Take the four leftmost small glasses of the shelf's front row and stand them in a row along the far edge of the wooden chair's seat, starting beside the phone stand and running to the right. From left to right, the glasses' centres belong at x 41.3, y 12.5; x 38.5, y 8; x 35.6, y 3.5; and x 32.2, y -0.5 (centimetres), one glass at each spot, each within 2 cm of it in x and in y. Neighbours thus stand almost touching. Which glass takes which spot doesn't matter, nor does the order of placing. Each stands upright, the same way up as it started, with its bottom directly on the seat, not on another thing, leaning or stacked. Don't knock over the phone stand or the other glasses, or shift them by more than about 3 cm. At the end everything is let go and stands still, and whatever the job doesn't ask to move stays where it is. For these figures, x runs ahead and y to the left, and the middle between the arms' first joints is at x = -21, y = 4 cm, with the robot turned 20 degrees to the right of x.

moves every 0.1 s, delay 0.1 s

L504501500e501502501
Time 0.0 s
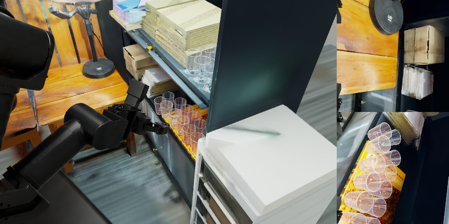C541 R495671437543557570584504445082e415623329 L379670508570557543553499415082e297604410

L516504499499501497500e504508506
L534507498497502493500e509517513
L552509497496504490500e514525520
L569509494496506488500e520531527
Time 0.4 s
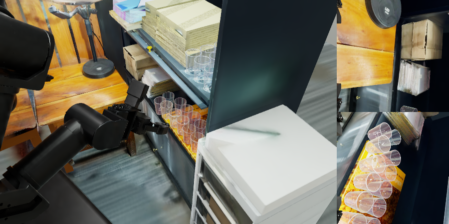C541 R495671437543557570584504445082e415623329 L390673507575553539551492414082e301610415

L583508491495508487500e525534533
L594506486495510487500e530535540
L599502481496513489500e534533545
L601500474497515491500e538529549
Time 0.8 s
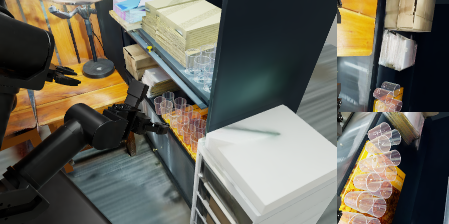C541 R495671437543557570584504445082e415623329 L424676502587542525537478410082e311622429

L598498472498517493500e541524553
L591499469500518495500e543518556
L580501472503518499500e542511556
L567506474505517502500e541504555
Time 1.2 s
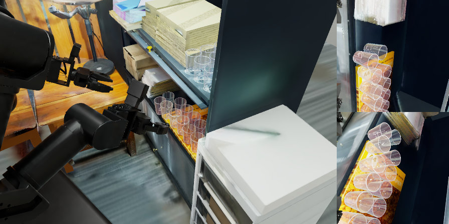C541 R495671437543557570584504445082e415623329 L460677490593537504513476404082e327629449

L554510482507516504500e539497553
L541514491509514506500e536492550
L530516502511511507500e532488546
L520516510511509508500e528486540
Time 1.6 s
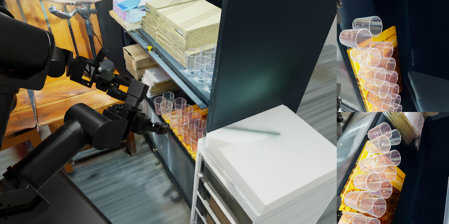C541 R495671437543557570584504445082e415623329 L477683486589544491496487401082e341627468

L512516516510507508500e523485534
L507513519509505506500e518486527
L504510517508503505500e513489520
L502506511505502503500e508493512
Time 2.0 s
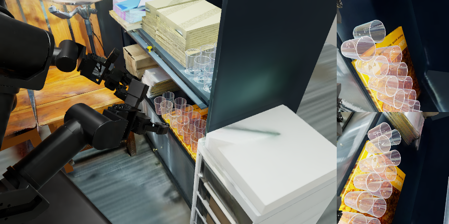C541 R495671437543557570584504445082e415623329 L480688492584553491490499401082e348623479

L501502504e503497505
L499502502
hold
hold
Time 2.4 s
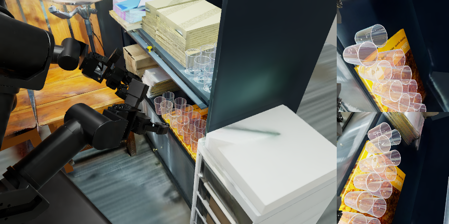C541 R495671437543557570584504445082e415623329 L481689493584554491489500401082e350622481

hold
hold
L510504499500500500472
L520509497500500500473
L527510494500500500476
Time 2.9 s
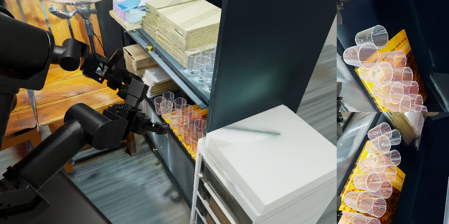C541 R495671437543557570584504445082e415623329 L484691493584554491489500401069e354622480

L527511495500500500486
L525512497
L523513497
L518511498
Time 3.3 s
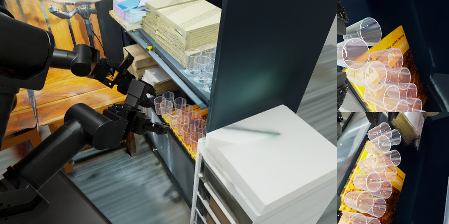C541 R495671437543557570584504445082e415623329 L494696491584554491489500401055e365622477

L513508498
L507504500500500500482
L503501499500500500482
L501499500500500500485
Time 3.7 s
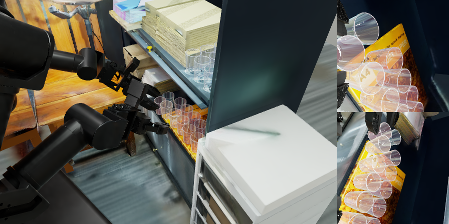C541 R495671437543557570584504445082e415623329 L497698491584554491489500401049e371621475

L500499500500500500489e500498504
L501499499500500500489
L500500499501501500489
L497494500
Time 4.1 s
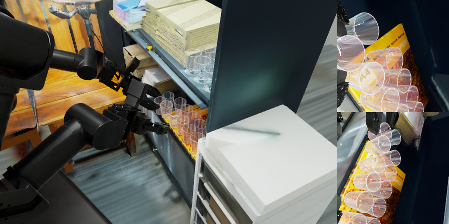C541 R495671437543557570584504445082e415623329 L497698491583554491489500401049e370621476

L494489501
L486482502499494500490
L478477502499489500490
L484485498499494500490
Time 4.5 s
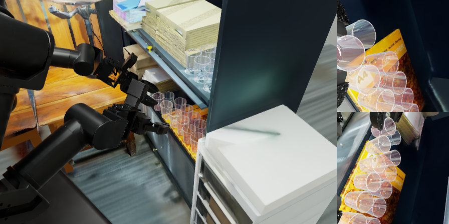C541 R495671437543557570584504445082e415623329 L492691493584554498497501400049e364622478

L493496496
L499501497
L499501498
L499501498
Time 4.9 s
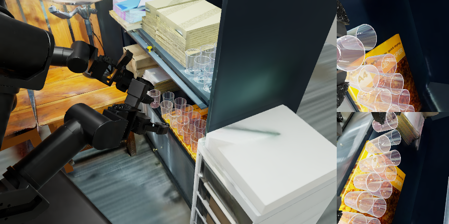C541 R495671437543557570584504445082e415623329 L491690493584554498498501400049e359622478

L499501498
L499501498
hold
hold
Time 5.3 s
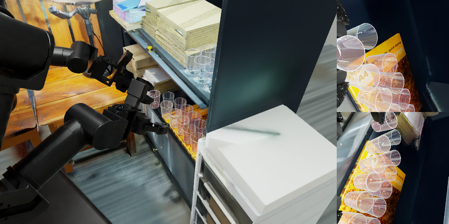C541 R495671437543557570584504445082e415623329 L491690492584554498497500400049e357623478

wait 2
L487495503500496500490
L474491506500492500490
L467494511500490500490
L468497514500491500490
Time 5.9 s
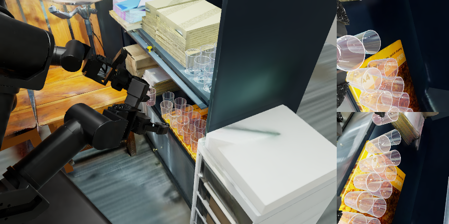C541 R495671437543557570584504445082e415623329 L483687495584554506507501400049e350623478

L471499519499491500490
L473501524499491500490
L474502526500491500490
L475502527500490500490
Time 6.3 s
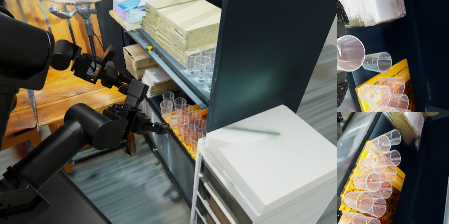C541 R495671437543557570584504445082e415623329 L472687503582554516519500402049e341623478

L476502526500490500490
L476503526500491500490
L475503527500491500490
L475502528500491500490
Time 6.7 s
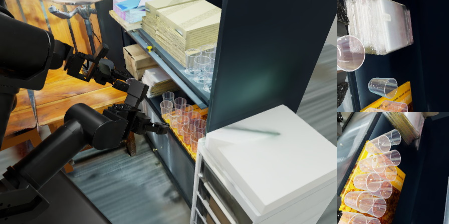C541 R495671437543557570584504445082e415623329 L463688514580554527532500405049e334622477

L475502527500491500490
L475502527500491500490
L475503526500491500490
L476502527500490500490
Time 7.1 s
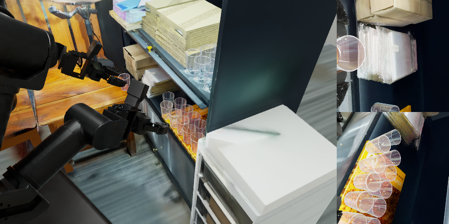C541 R495671437543557570584504445082e415623329 L453689525576554537543500410049e329622476

L475503527500490500490
L475503527500491500490
L474504528500491501490
L474503528500490501490
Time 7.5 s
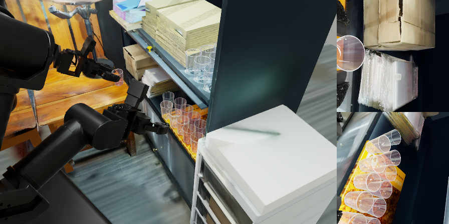C541 R495671437543557570584504445082e415623329 L444690535570554546555500416049e326621475

L474502528500490500490
L474503528500491500490
L477506527500491500490
L482507524500492500490
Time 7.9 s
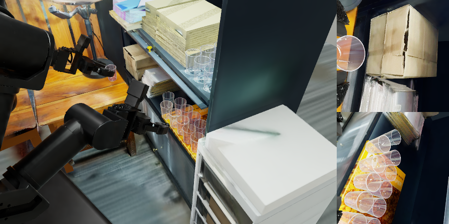C541 R495671437543557570584504445082e415623329 L435690546564554555565501424049e324621474

L487506518500494500490
L493507514500497500490
L498508512
L501508511
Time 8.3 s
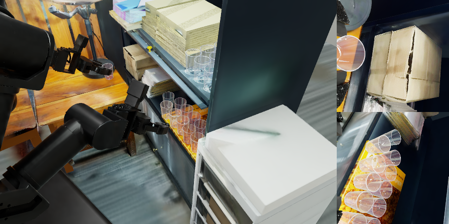C541 R495671437543557570584504445082e415623329 L431694551561554558569500428049e325621474

L502506509
L502505507
L501504506
L501503505
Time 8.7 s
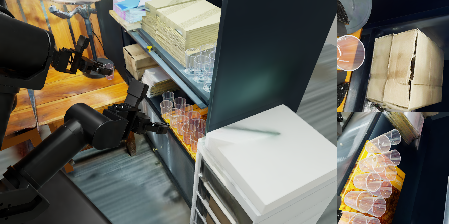C541 R495671437543557570584504445082e415623329 L431696554561554558569500428049e328622475

L501504504
L501505502
L501503500
hold
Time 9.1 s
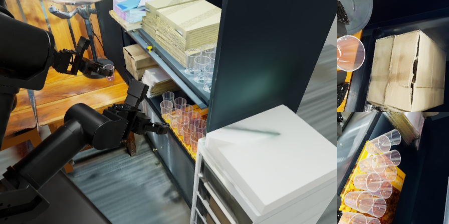C541 R495671437543557570584504445082e415623329 L431698555561554558569500428049e329622475

hold
hold
L501500501500500500514
L501500501500500500507
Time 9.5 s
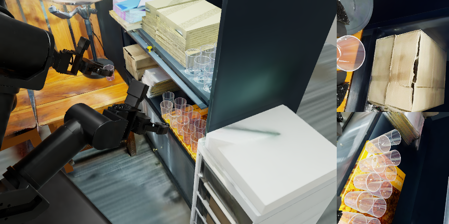C541 R495671437543557570584504445082e415623329 L432698555561554558569500428050e329622475

hold
hold
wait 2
L491489492
L483477484
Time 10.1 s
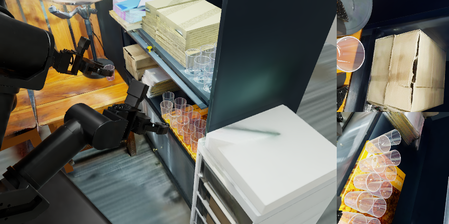C541 R495671437543557570584504445082e415623329 L431696554561554558569500428056e326621475

L477472480
L477474479
L486485486
L494496494
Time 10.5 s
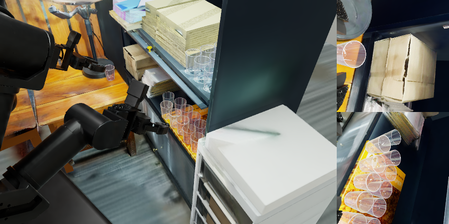C541 R495671437543557570584504445082e415623329 L424686548561553558569500428056e316617474

L498501498
hold
hold
L515505488499504500500e507504499
L557514454497514499500e528515498
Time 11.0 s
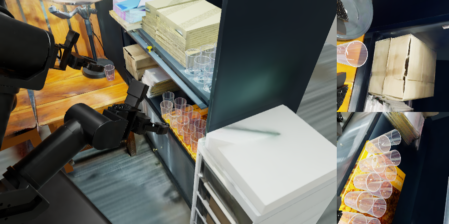C541 R495671437543557570584504445082e415623329 L425687546562554557568500426056e318618473

L609517409495528498500e556525497
L582509431496521498500e542518498
L593496418499526498500e553514500
L609490394503535500500e570511502
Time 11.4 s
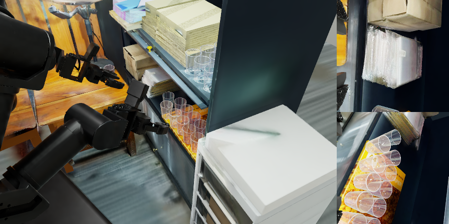C541 R495671437543557570584504445082e415623329 L457693518576556532541497409056e334624472

L586486411501527498500e554508500
L561483433504521499500e544501501
L541491452506517501500e535498501
L532487460502512498500e524499499
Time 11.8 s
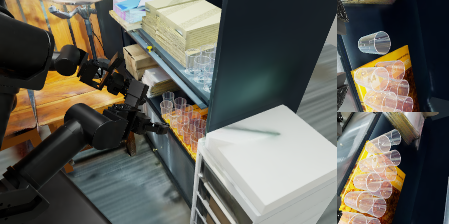C541 R495671437543557570584504445082e415623329 L488687482584554504505499400056e351626472

L508497493
L499503504
hold
hold
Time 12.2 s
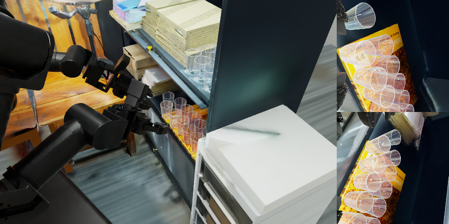C541 R495671437543557570584504445082e415623329 L490686480584554502503500400056e355626472

hold
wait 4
L512507500
L524514500
L530517498
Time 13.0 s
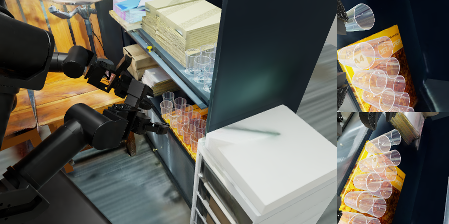C541 R495671437543557570584504445082e415623329 L494689481584554503503500400056e360626471

L530517499
L518511500
L513507500e518493504
L513507500e519492504
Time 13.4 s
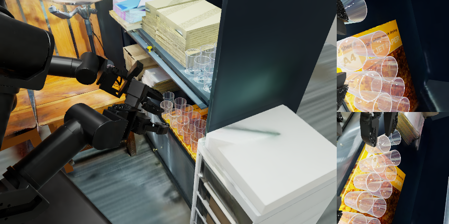C541 R495671437543557570584504445082e415623329 L502694481584554503503500400056e371624469

L509505499501500501481
L504501498500500500481
L501500498500500500485
L500500499500500500490
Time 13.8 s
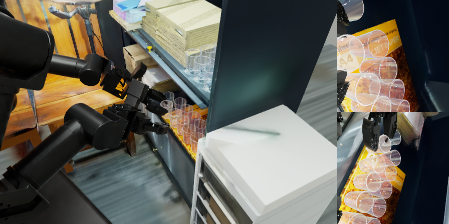C541 R495671437543557570584504445082e415623329 L505695481584554503503501400048e374623470

L500500499500500500490
L500500498499500500490
L497495499
L494490499
L486481500500495500490
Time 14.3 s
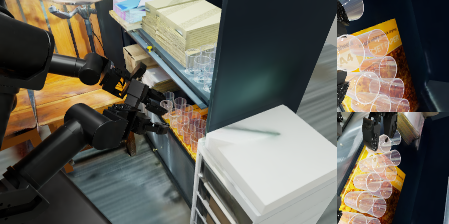C541 R495671437543557570584504445082e415623329 L504693481584554503503500400048e371623470

L478475500500490500490
L485483497499494499490e478503505
L495495497e492499505
hold
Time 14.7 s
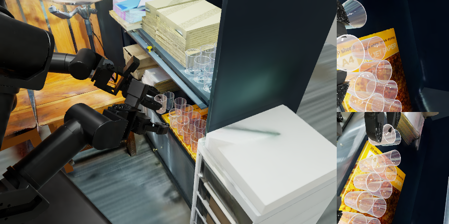C541 R495671437543557570584504445082e415623329 L498688481583555509511500401048e364625472

L501498501
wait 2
L487495502500493500490
L474491504500487500490
L468495506499486500490
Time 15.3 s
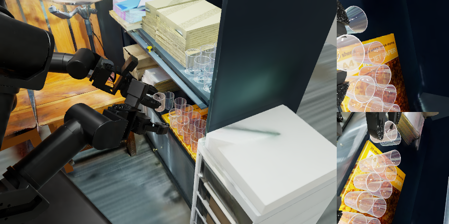C541 R495671437543557570584504445082e415623329 L494685483582554518521501402048e360626471

L467499511499486500490
L470501519499485500490
L473503522499486500490
L476504525500486500490e487502496
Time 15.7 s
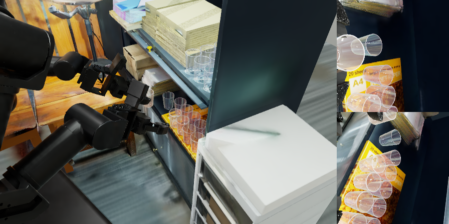C541 R495671437543557570584504445082e415623329 L483685490577554534540500408048e351628467

L476505527500486500490e489501497
L477505526499486500490
L477505525499486500490
L477504526500486500490
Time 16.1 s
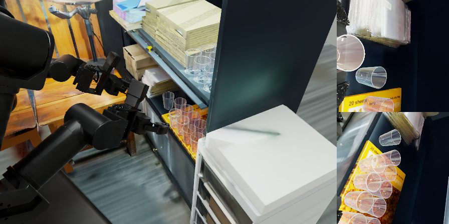C541 R495671437543557570584504445082e415623329 L473686501569554549558501418048e347629465

L477504525499486500490
L477505526499486500490
L477506526499486500490
L476506526500486500490
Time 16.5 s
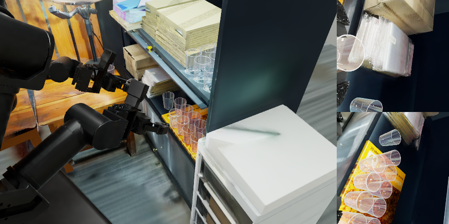C541 R495671437543557570584504445082e415623329 L465687512558554561572500431048e345630462

L476506526500486501490e499500499
L476506526499486501490e500500501
L477504527500487500490
L477503528500486500490
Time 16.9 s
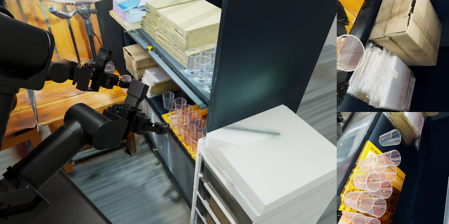C541 R495671437543557570584504445082e415623329 L456689523545554571584500446048e345631461

L476505527500486500490
L477506526499486500490
L476506526499485500490
L479507525500487500490e508498506
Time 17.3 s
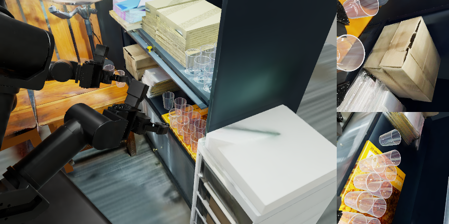C541 R495671437543557570584504445082e415623329 L446691533530555578594500465048e347631461

L484507522500490500490e508497510
L488506518500493500490
L493507513500496500490
L496508511
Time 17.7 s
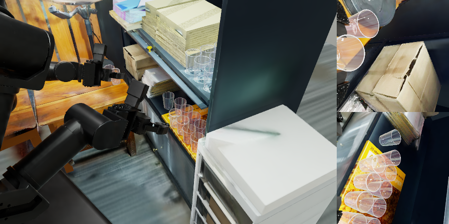C541 R495671437543557570584504445082e415623329 L441694540521555581597500475048e349630462

L497508509
L497506508e501497510
L498505506e500496511
L498504506
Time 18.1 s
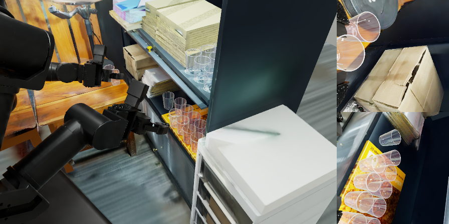C541 R495671437543557570584504445082e415623329 L440696543521555581597500476048e351630464

L499504505
L499505503
L500505501
L500504500
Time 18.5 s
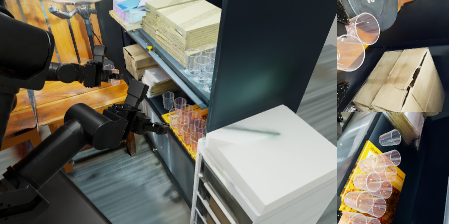C541 R495671437543557570584504445082e415623329 L439698545520555581597500476048e351629465

L500501500
hold
hold
L500501499500500500514
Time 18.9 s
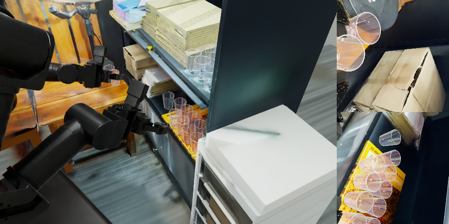C541 R495671437543557570584504445082e415623329 L439698545521555581597500476048e351629465

L500501499500500500508
L500501499500500500505
hold
hold
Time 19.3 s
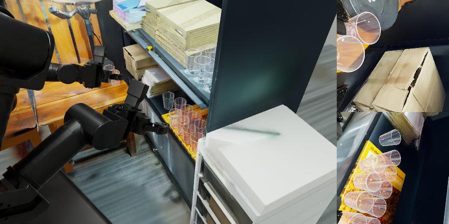C541 R495671437543557570584504445082e415623329 L440698545521554581597500476055e350629465

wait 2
L497489489
L494477478
L494472471
L493473470
L496485481
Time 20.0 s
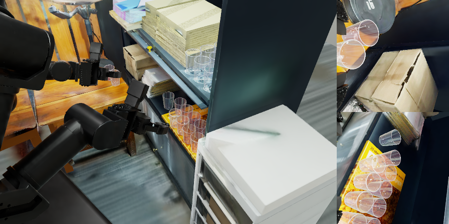C541 R495671437543557570584504445082e415623329 L437688535520554582597500476055e344630464

L499496493
L499501499
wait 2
L503500499500502500500e500500500
L514498497501506499500e503500501
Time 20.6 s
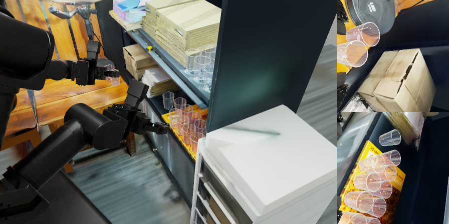C541 R495671437543557570584504445082e415623329 L437687533522554581597500475055e342630463

L529495494502511498500e506500503
L543493490503516497500e511499505
L555490484504520496500e514499506
L562489477504524496500e516499507
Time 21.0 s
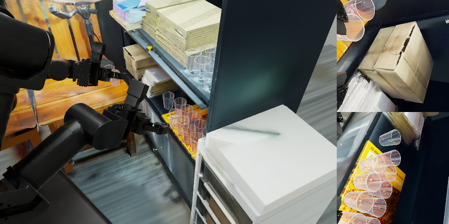C541 R495671437543557570584504445082e415623329 L453685529541550576589497454055e345629464

L567489468504528497500e518498507
L566489461504530498500e519497508
L563491454503531498500e520497508
L558494449503532499500e520496509
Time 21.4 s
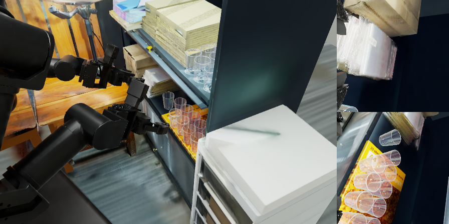C541 R495671437543557570584504445082e415623329 L479682512571545553561496421055e351628467

L550497446503531501500e520495509
L540499445502530503500e520495509
L531501446501529503500e519494508
L522504450501527504500e517494507
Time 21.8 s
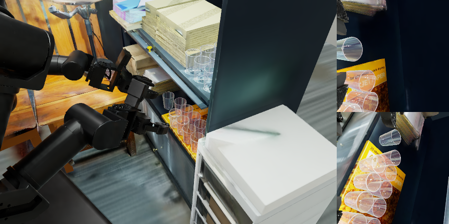C541 R495671437543557570584504445082e415623329 L496682488586547518521499402055e358627470

L514507456502524505500e516494506
L509505463501520505500e514495506
L505505472501516504500e511495505
L502503481501512503500e508496504
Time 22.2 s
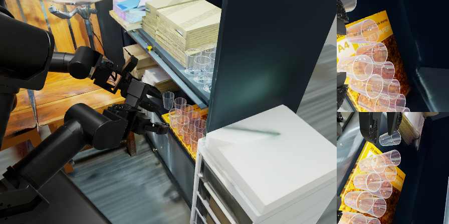C541 R495671437543557570584504445082e415623329 L499685472585553493491500400055e363625472

L500503489501507502500e505498502
L501500497e503499501
hold
L502499501
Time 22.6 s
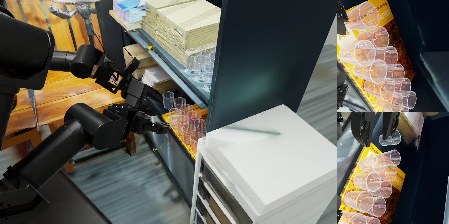C541 R495671437543557570584504445082e415623329 L499686469583554488485500401055e366624472

L501499501
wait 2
L512507499
L523515496
L529519494
L529518495
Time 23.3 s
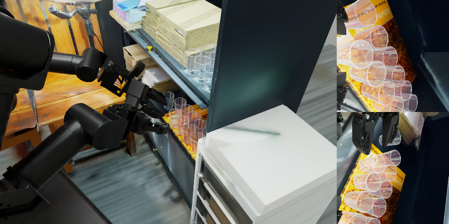C541 R495671437543557570584504445082e415623329 L507691468583554488485500401055e374623470

L523515497
L517510498e529486498
L508505500500500500482e516490504
L503502502501500500482
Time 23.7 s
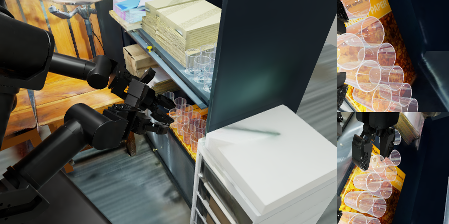C541 R495671437543557570584504445082e415623329 L514695467583554488485500401052e384619467

L500500501500500500485
L499501500500500501488
L500501500500500500488
L500501500500499500488
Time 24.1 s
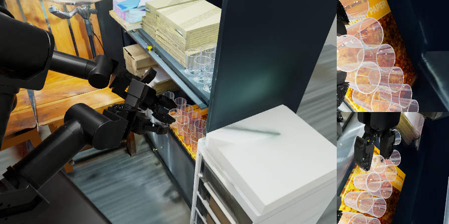C541 R495671437543557570584504445082e415623329 L514695467583554488485501401049e385619468

L495498501
L491493500
L485492502
L482492502
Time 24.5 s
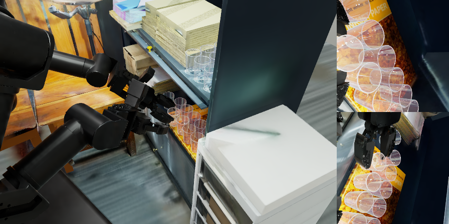C541 R495671437543557570584504445082e415623329 L511693467583554488486501401049e380620470

L485495502e481501515
L482489503499495500490e476502515
L478481503500491500490
L486484500500494499490
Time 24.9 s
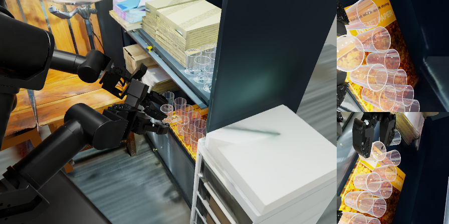C541 R495671437543557570584504445082e415623329 L503688470583555495493501400049e372621475

L495495497
hold
hold
hold
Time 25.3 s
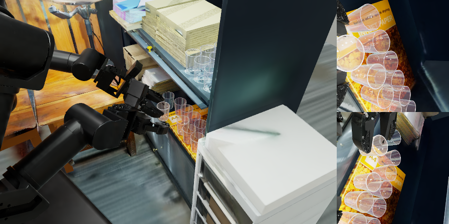C541 R495671437543557570584504445082e415623329 L502688469584555495494501400049e366623475

L487495504500492499490
L474491507500485499490
L467495510499483500490
L468498515498483500490
L472500523499483500490
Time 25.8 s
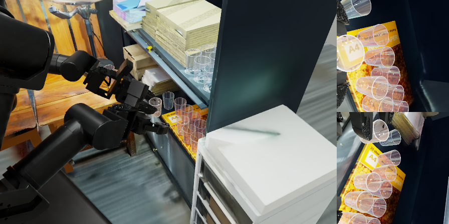C541 R495671437543557570584504445082e415623329 L491685475583554515517501402049e357626472

L475503526499483500490
L477504527499483500490
L477504527499483500490
L477504528500484500490
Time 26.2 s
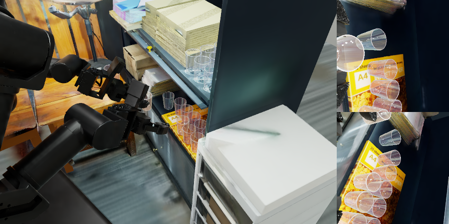C541 R495671437543557570584504445082e415623329 L481686486576554535541501409049e350628468

L478504528500484500490
L478505528499483500490
L478504527499483499490
L478505528499483500490e497502494
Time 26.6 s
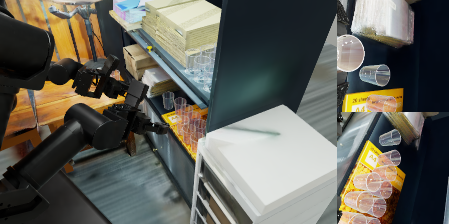C541 R495671437543557570584504445082e415623329 L472687498567554552561500421049e347630464

L477506528500483500490e499501495
L478505528500483500490
L478505528500483500490
L478505528499483500490
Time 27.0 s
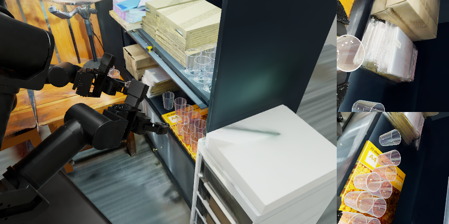C541 R495671437543557570584504445082e415623329 L463689510552554566578501438049e347630461

L478505529499483500490
L477505529500483500490
L477505528500483500490e508500502
L480507526500484500490e510499505
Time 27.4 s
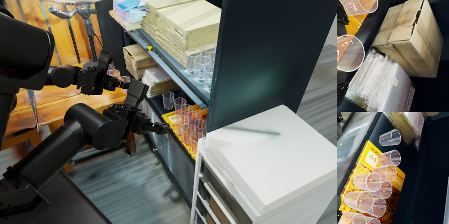C541 R495671437543557570584504445082e415623329 L453691521534555576591500459049e350631459

L486506524500488500490
L491505519500491499490
L494506515500495499490
L496507512
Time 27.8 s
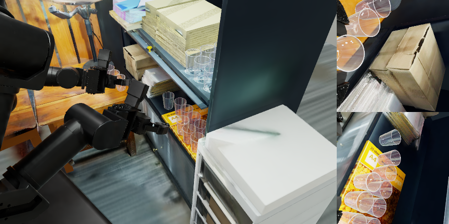C541 R495671437543557570584504445082e415623329 L449694529524555580596500471049e353631460

L497507510e503497511
L498505509e503496513
L499504508
L500503506
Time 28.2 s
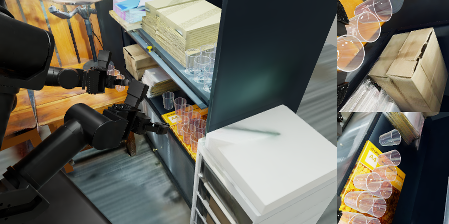C541 R495671437543557570584504445082e415623329 L448697532524555580596500472049e353630463

L499503505
L500504504
L501505502
L501503501e504498506
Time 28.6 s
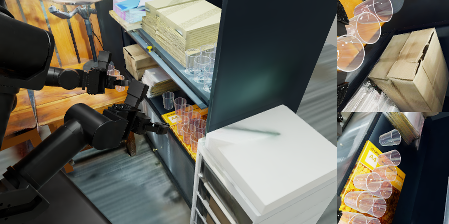C541 R495671437543557570584504445082e415623329 L447699533524555580596500472049e354630463

Le502498507
hold
hold
hold
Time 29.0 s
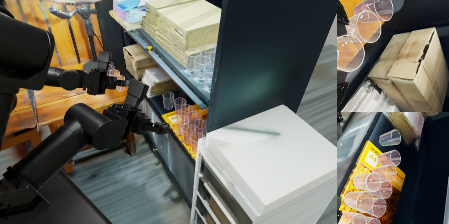C541 R495671437543557570584504445082e415623329 L448699533524554580596499472049e354629465

L500500500500500501514
L500500500500500501506
hold
hold
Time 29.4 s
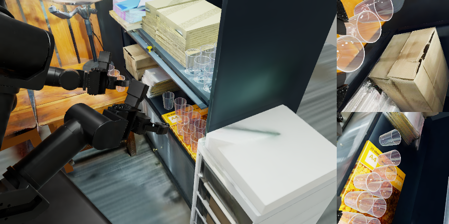C541 R495671437543557570584504445082e415623329 L448699533524555580596500472055e354629465

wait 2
L497489489
L493477478
L493472470
L492474469
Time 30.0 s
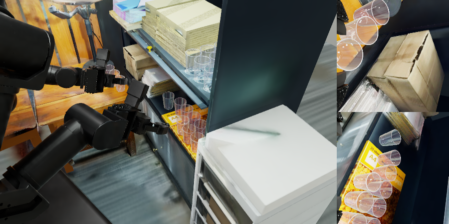C541 R495671437543557570584504445082e415623329 L445691527523554581596501472055e350629465

L496485481
L499496492
L499501498
L499501499
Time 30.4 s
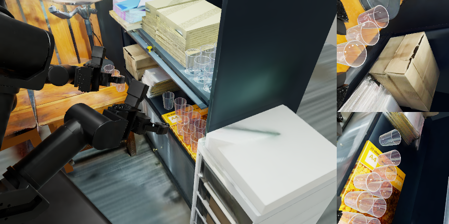C541 R495671437543557570584504445082e414623330 L444687522524555580596500472055e344629465

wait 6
R500501503500508500494 L487496499500503500505
R500503507500516499494 L475491498500506500505
R496503513501518500488e486505520 L467490499501507500508
R497504513500518500490e502506512 L468489498500507500506
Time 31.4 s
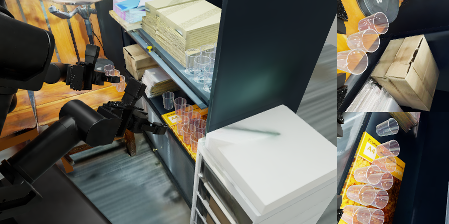C541 R496671438556556560572503430077e410624335 L437684522529554579594500465059e334627467

R498504512500517500487 L467489497500507500509
R497504513500517500491 L467488498500507500507
R498505513500518500488e513510517 L467490497500507500510
R499505514500518499491e518511519 L468489498500507500507
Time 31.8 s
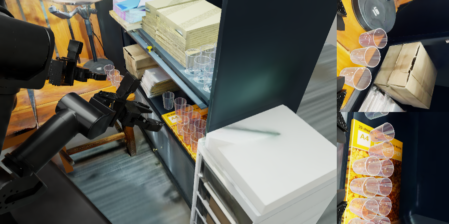C541 R496673441571557542550502413064e412627342 L424679521537554575590500456069e317618472

R501506516500516499492 L467489498500508500509
R500508518500515499495 L467489498500508500507
R502509521500517500500e529512534 L468490498500507501509
R504511524500517500500e536511539 L471491498500506501506
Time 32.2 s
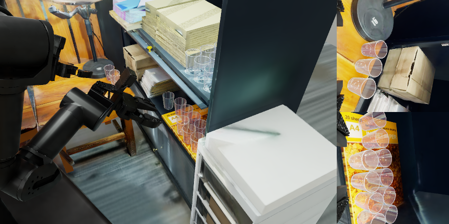C541 R497676446580556522525501403056e419631351 L411675520545554571584500446078e304607477

R505505518500509498500 L483494499500503500500
R504506515499508499500 L493499499
R505509513499512500500e524502531
R505507518500511499500e528501534
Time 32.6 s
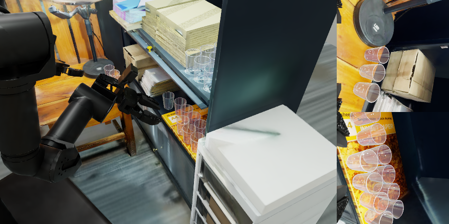C541 R499679452583556507508501400056e428633363 L407674520547555569583500444082e300600479

R506505514500508498500
R504506510500507499500
R503505508500506500500
R503503508499504500500
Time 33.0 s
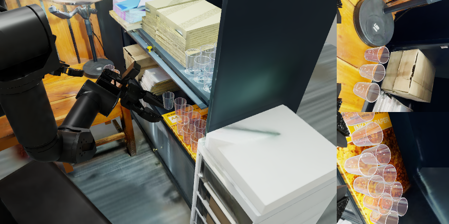C541 R501681456584555498497500400056e436633373 L407674520547554569583500444082e300600479

R503503507499504500500
R502503508500504499500
R502503508500504499500
R501502505
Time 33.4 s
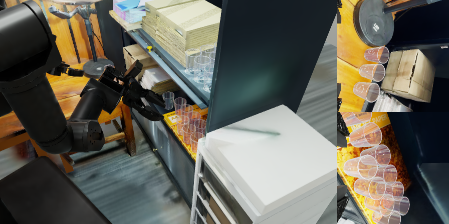C541 R502683459584554493491500400056e440632379 L407674520547554569583500444082e300600479

R501500503
hold
hold
hold
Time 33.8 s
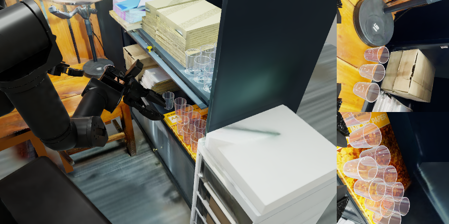C541 R503683459584554492491500400056e442631381 L407674520547554569583500444082e300600479

R509507498500503500500
R519513496500505500500
R526516495500506500500
R528517495500506500500
R528516495499504499500
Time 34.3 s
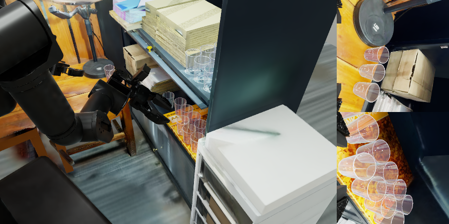C541 R511689458582555486483500401056e445629385 L407674520547554569583500444082e300600479

R527515495
R520513496
R515509496
R508504498500500500481
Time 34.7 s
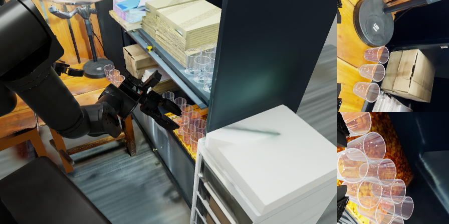C541 R519694456583554485482500402056e449627389 L407674520547554569583500444082e300600479

R504501498500500500481
R502500499500500500485
R502500499500500500490
R501500499500500500490
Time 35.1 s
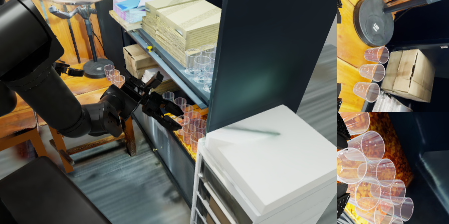C541 R520694456583554485482500402048e449627389 L407674520547554569583500444082e300600479

R501500499500500500490
R497496500
R493493501
R485492503e502501496
R481492504e501501497
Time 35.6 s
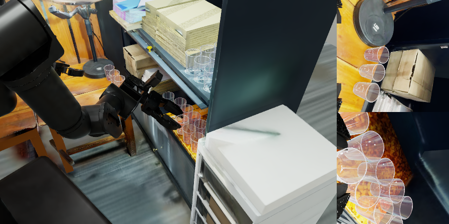C541 R517693456582555484481499402048e449628388 L407674520547554569583500444082e300600479

R484493506
R482487507501495500490
R477482506501490500490
R483487504501492500490
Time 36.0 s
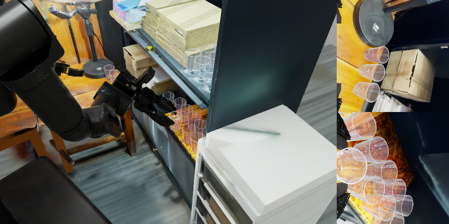C541 R510688458583554490488500401048e450628385 L407674520547554569583500444082e300600479

R492495502
R498499500
hold
hold
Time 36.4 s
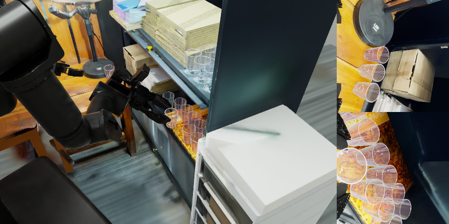C541 R508686458583555492491500400048e450630379 L407674520547554569583500444082e300600479

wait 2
R487496504500492500490
R475493508500484500490
R468494514500480500490
R469496519500480500490
R472499524500480500490e497502486
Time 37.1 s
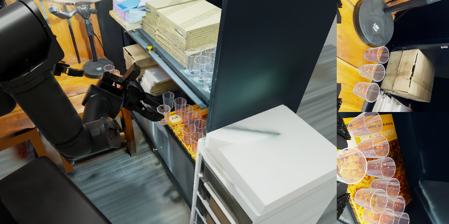C541 R498684463583554512515500401048e452630373 L407674520547554569583500444082e300600479

R474501526500480500490e497502489
R476503526500481501490
R478503527501481500490
R479503528501481500490
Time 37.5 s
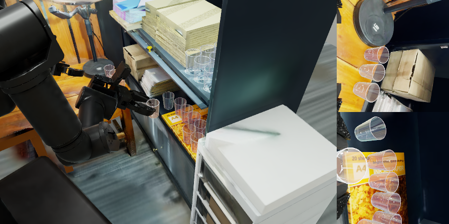C541 R488686474576554535542500409048e453631369 L407674520547554569583500444082e300600479

R478503529500481500490
R479502530500481500490
R479502529500481500490
R480502528500481499490
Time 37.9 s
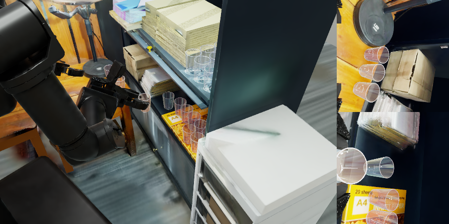C541 R479688486563555555565500424048e457629370 L407674520547554569583500444082e300600479

R479502529501481499490
R479503529500481500490
R481504527500481499490
R482503528500481499490
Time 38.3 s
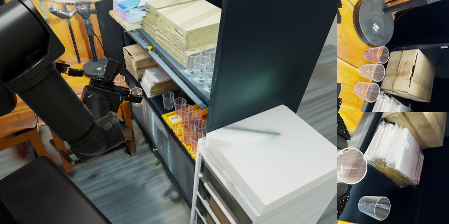C541 R469689497545554571584501445048e461627374 L407674520547554569583500444082e300600479

R481505527500481499490
R481504528500481499490
R481504528500481499490
R482504527500483500490
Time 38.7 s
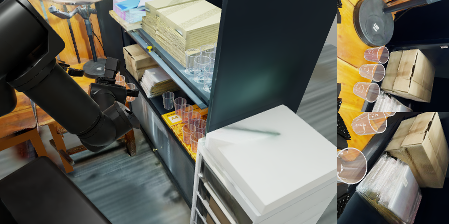C541 R460691508524554580596500471048e465624379 L407674520547554569583500444082e300600479

R487506523500487499490
R491506518500490499490
R493507514500495500490
R497507512
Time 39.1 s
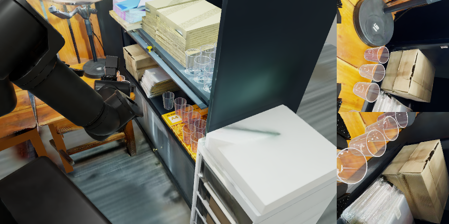C541 R456694515513555583599500485048e465622386 L407674520547554569583500444082e300600479

R496507510
R498506508
R499505507
R498504507
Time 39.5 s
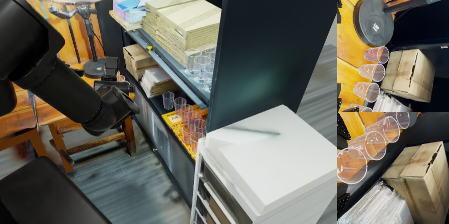C541 R454697518512555583599500485048e462622390 L407674520547554569583500444082e300600479

R498503506
R499503504
R500504503e501497506
R500502502e502497505
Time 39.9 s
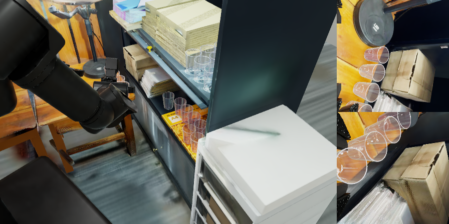C541 R454698519512554583599501485048e461622392 L407674520547554569583500444082e300600479

hold
hold
hold
R500501500500500500517
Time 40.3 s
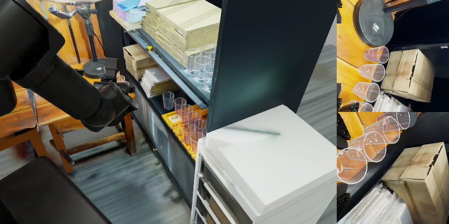C541 R454698520512554583599500485048e461622392 L407674520547554569583500444082e300600479

R500501500500500500517
R500501500500500500515
R499499501500500500507
hold
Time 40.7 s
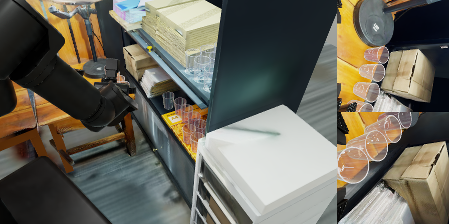C541 R454699519513554583599500485063e462622392 L407674520547554569583500444082e300600479

hold
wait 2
R498487489
R497476477
R494468469501499500507
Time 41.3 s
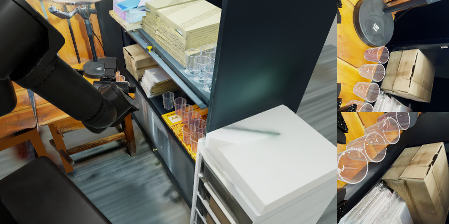C541 R454694515513555583599499484064e465621388 L407674520547554569583500444082e300600479

R491465467501499500507
R491465469501499501517
R492467471501499501514
R495480483500499500511
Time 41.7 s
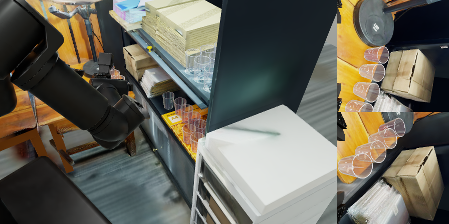C541 R452682503513554583599500485077e473620376 L407674520547554569583500444082e300600479

R497493494500499500505
hold
hold
hold
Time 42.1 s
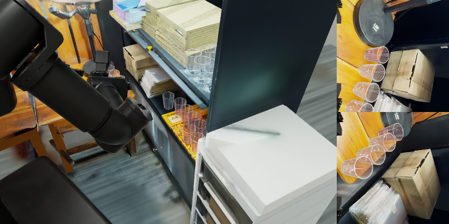C541 R451680501512555583599500486083e475619373 L407674520547554569583500444082e300600479

hold
hold
hold
hold
hold
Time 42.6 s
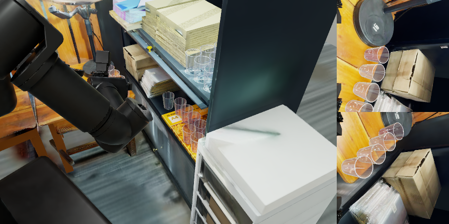C541 R451680501512554583599500486083e475619373 L407674520547554569583500444082e300600479

hold
hold
hold
hold
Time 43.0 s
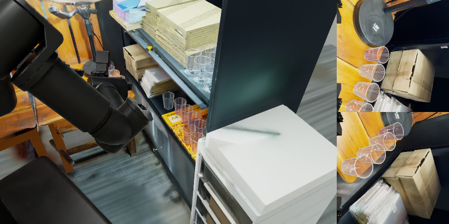C541 R451680501512554583599500486083e475619373 L407674520547554569583500444082e300600479

hold
hold
hold
hold
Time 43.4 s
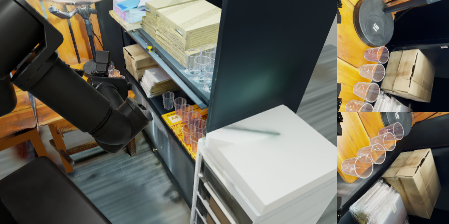C541 R451680501512554583599500486083e475619373 L407674520547554569583500444082e300600479

done
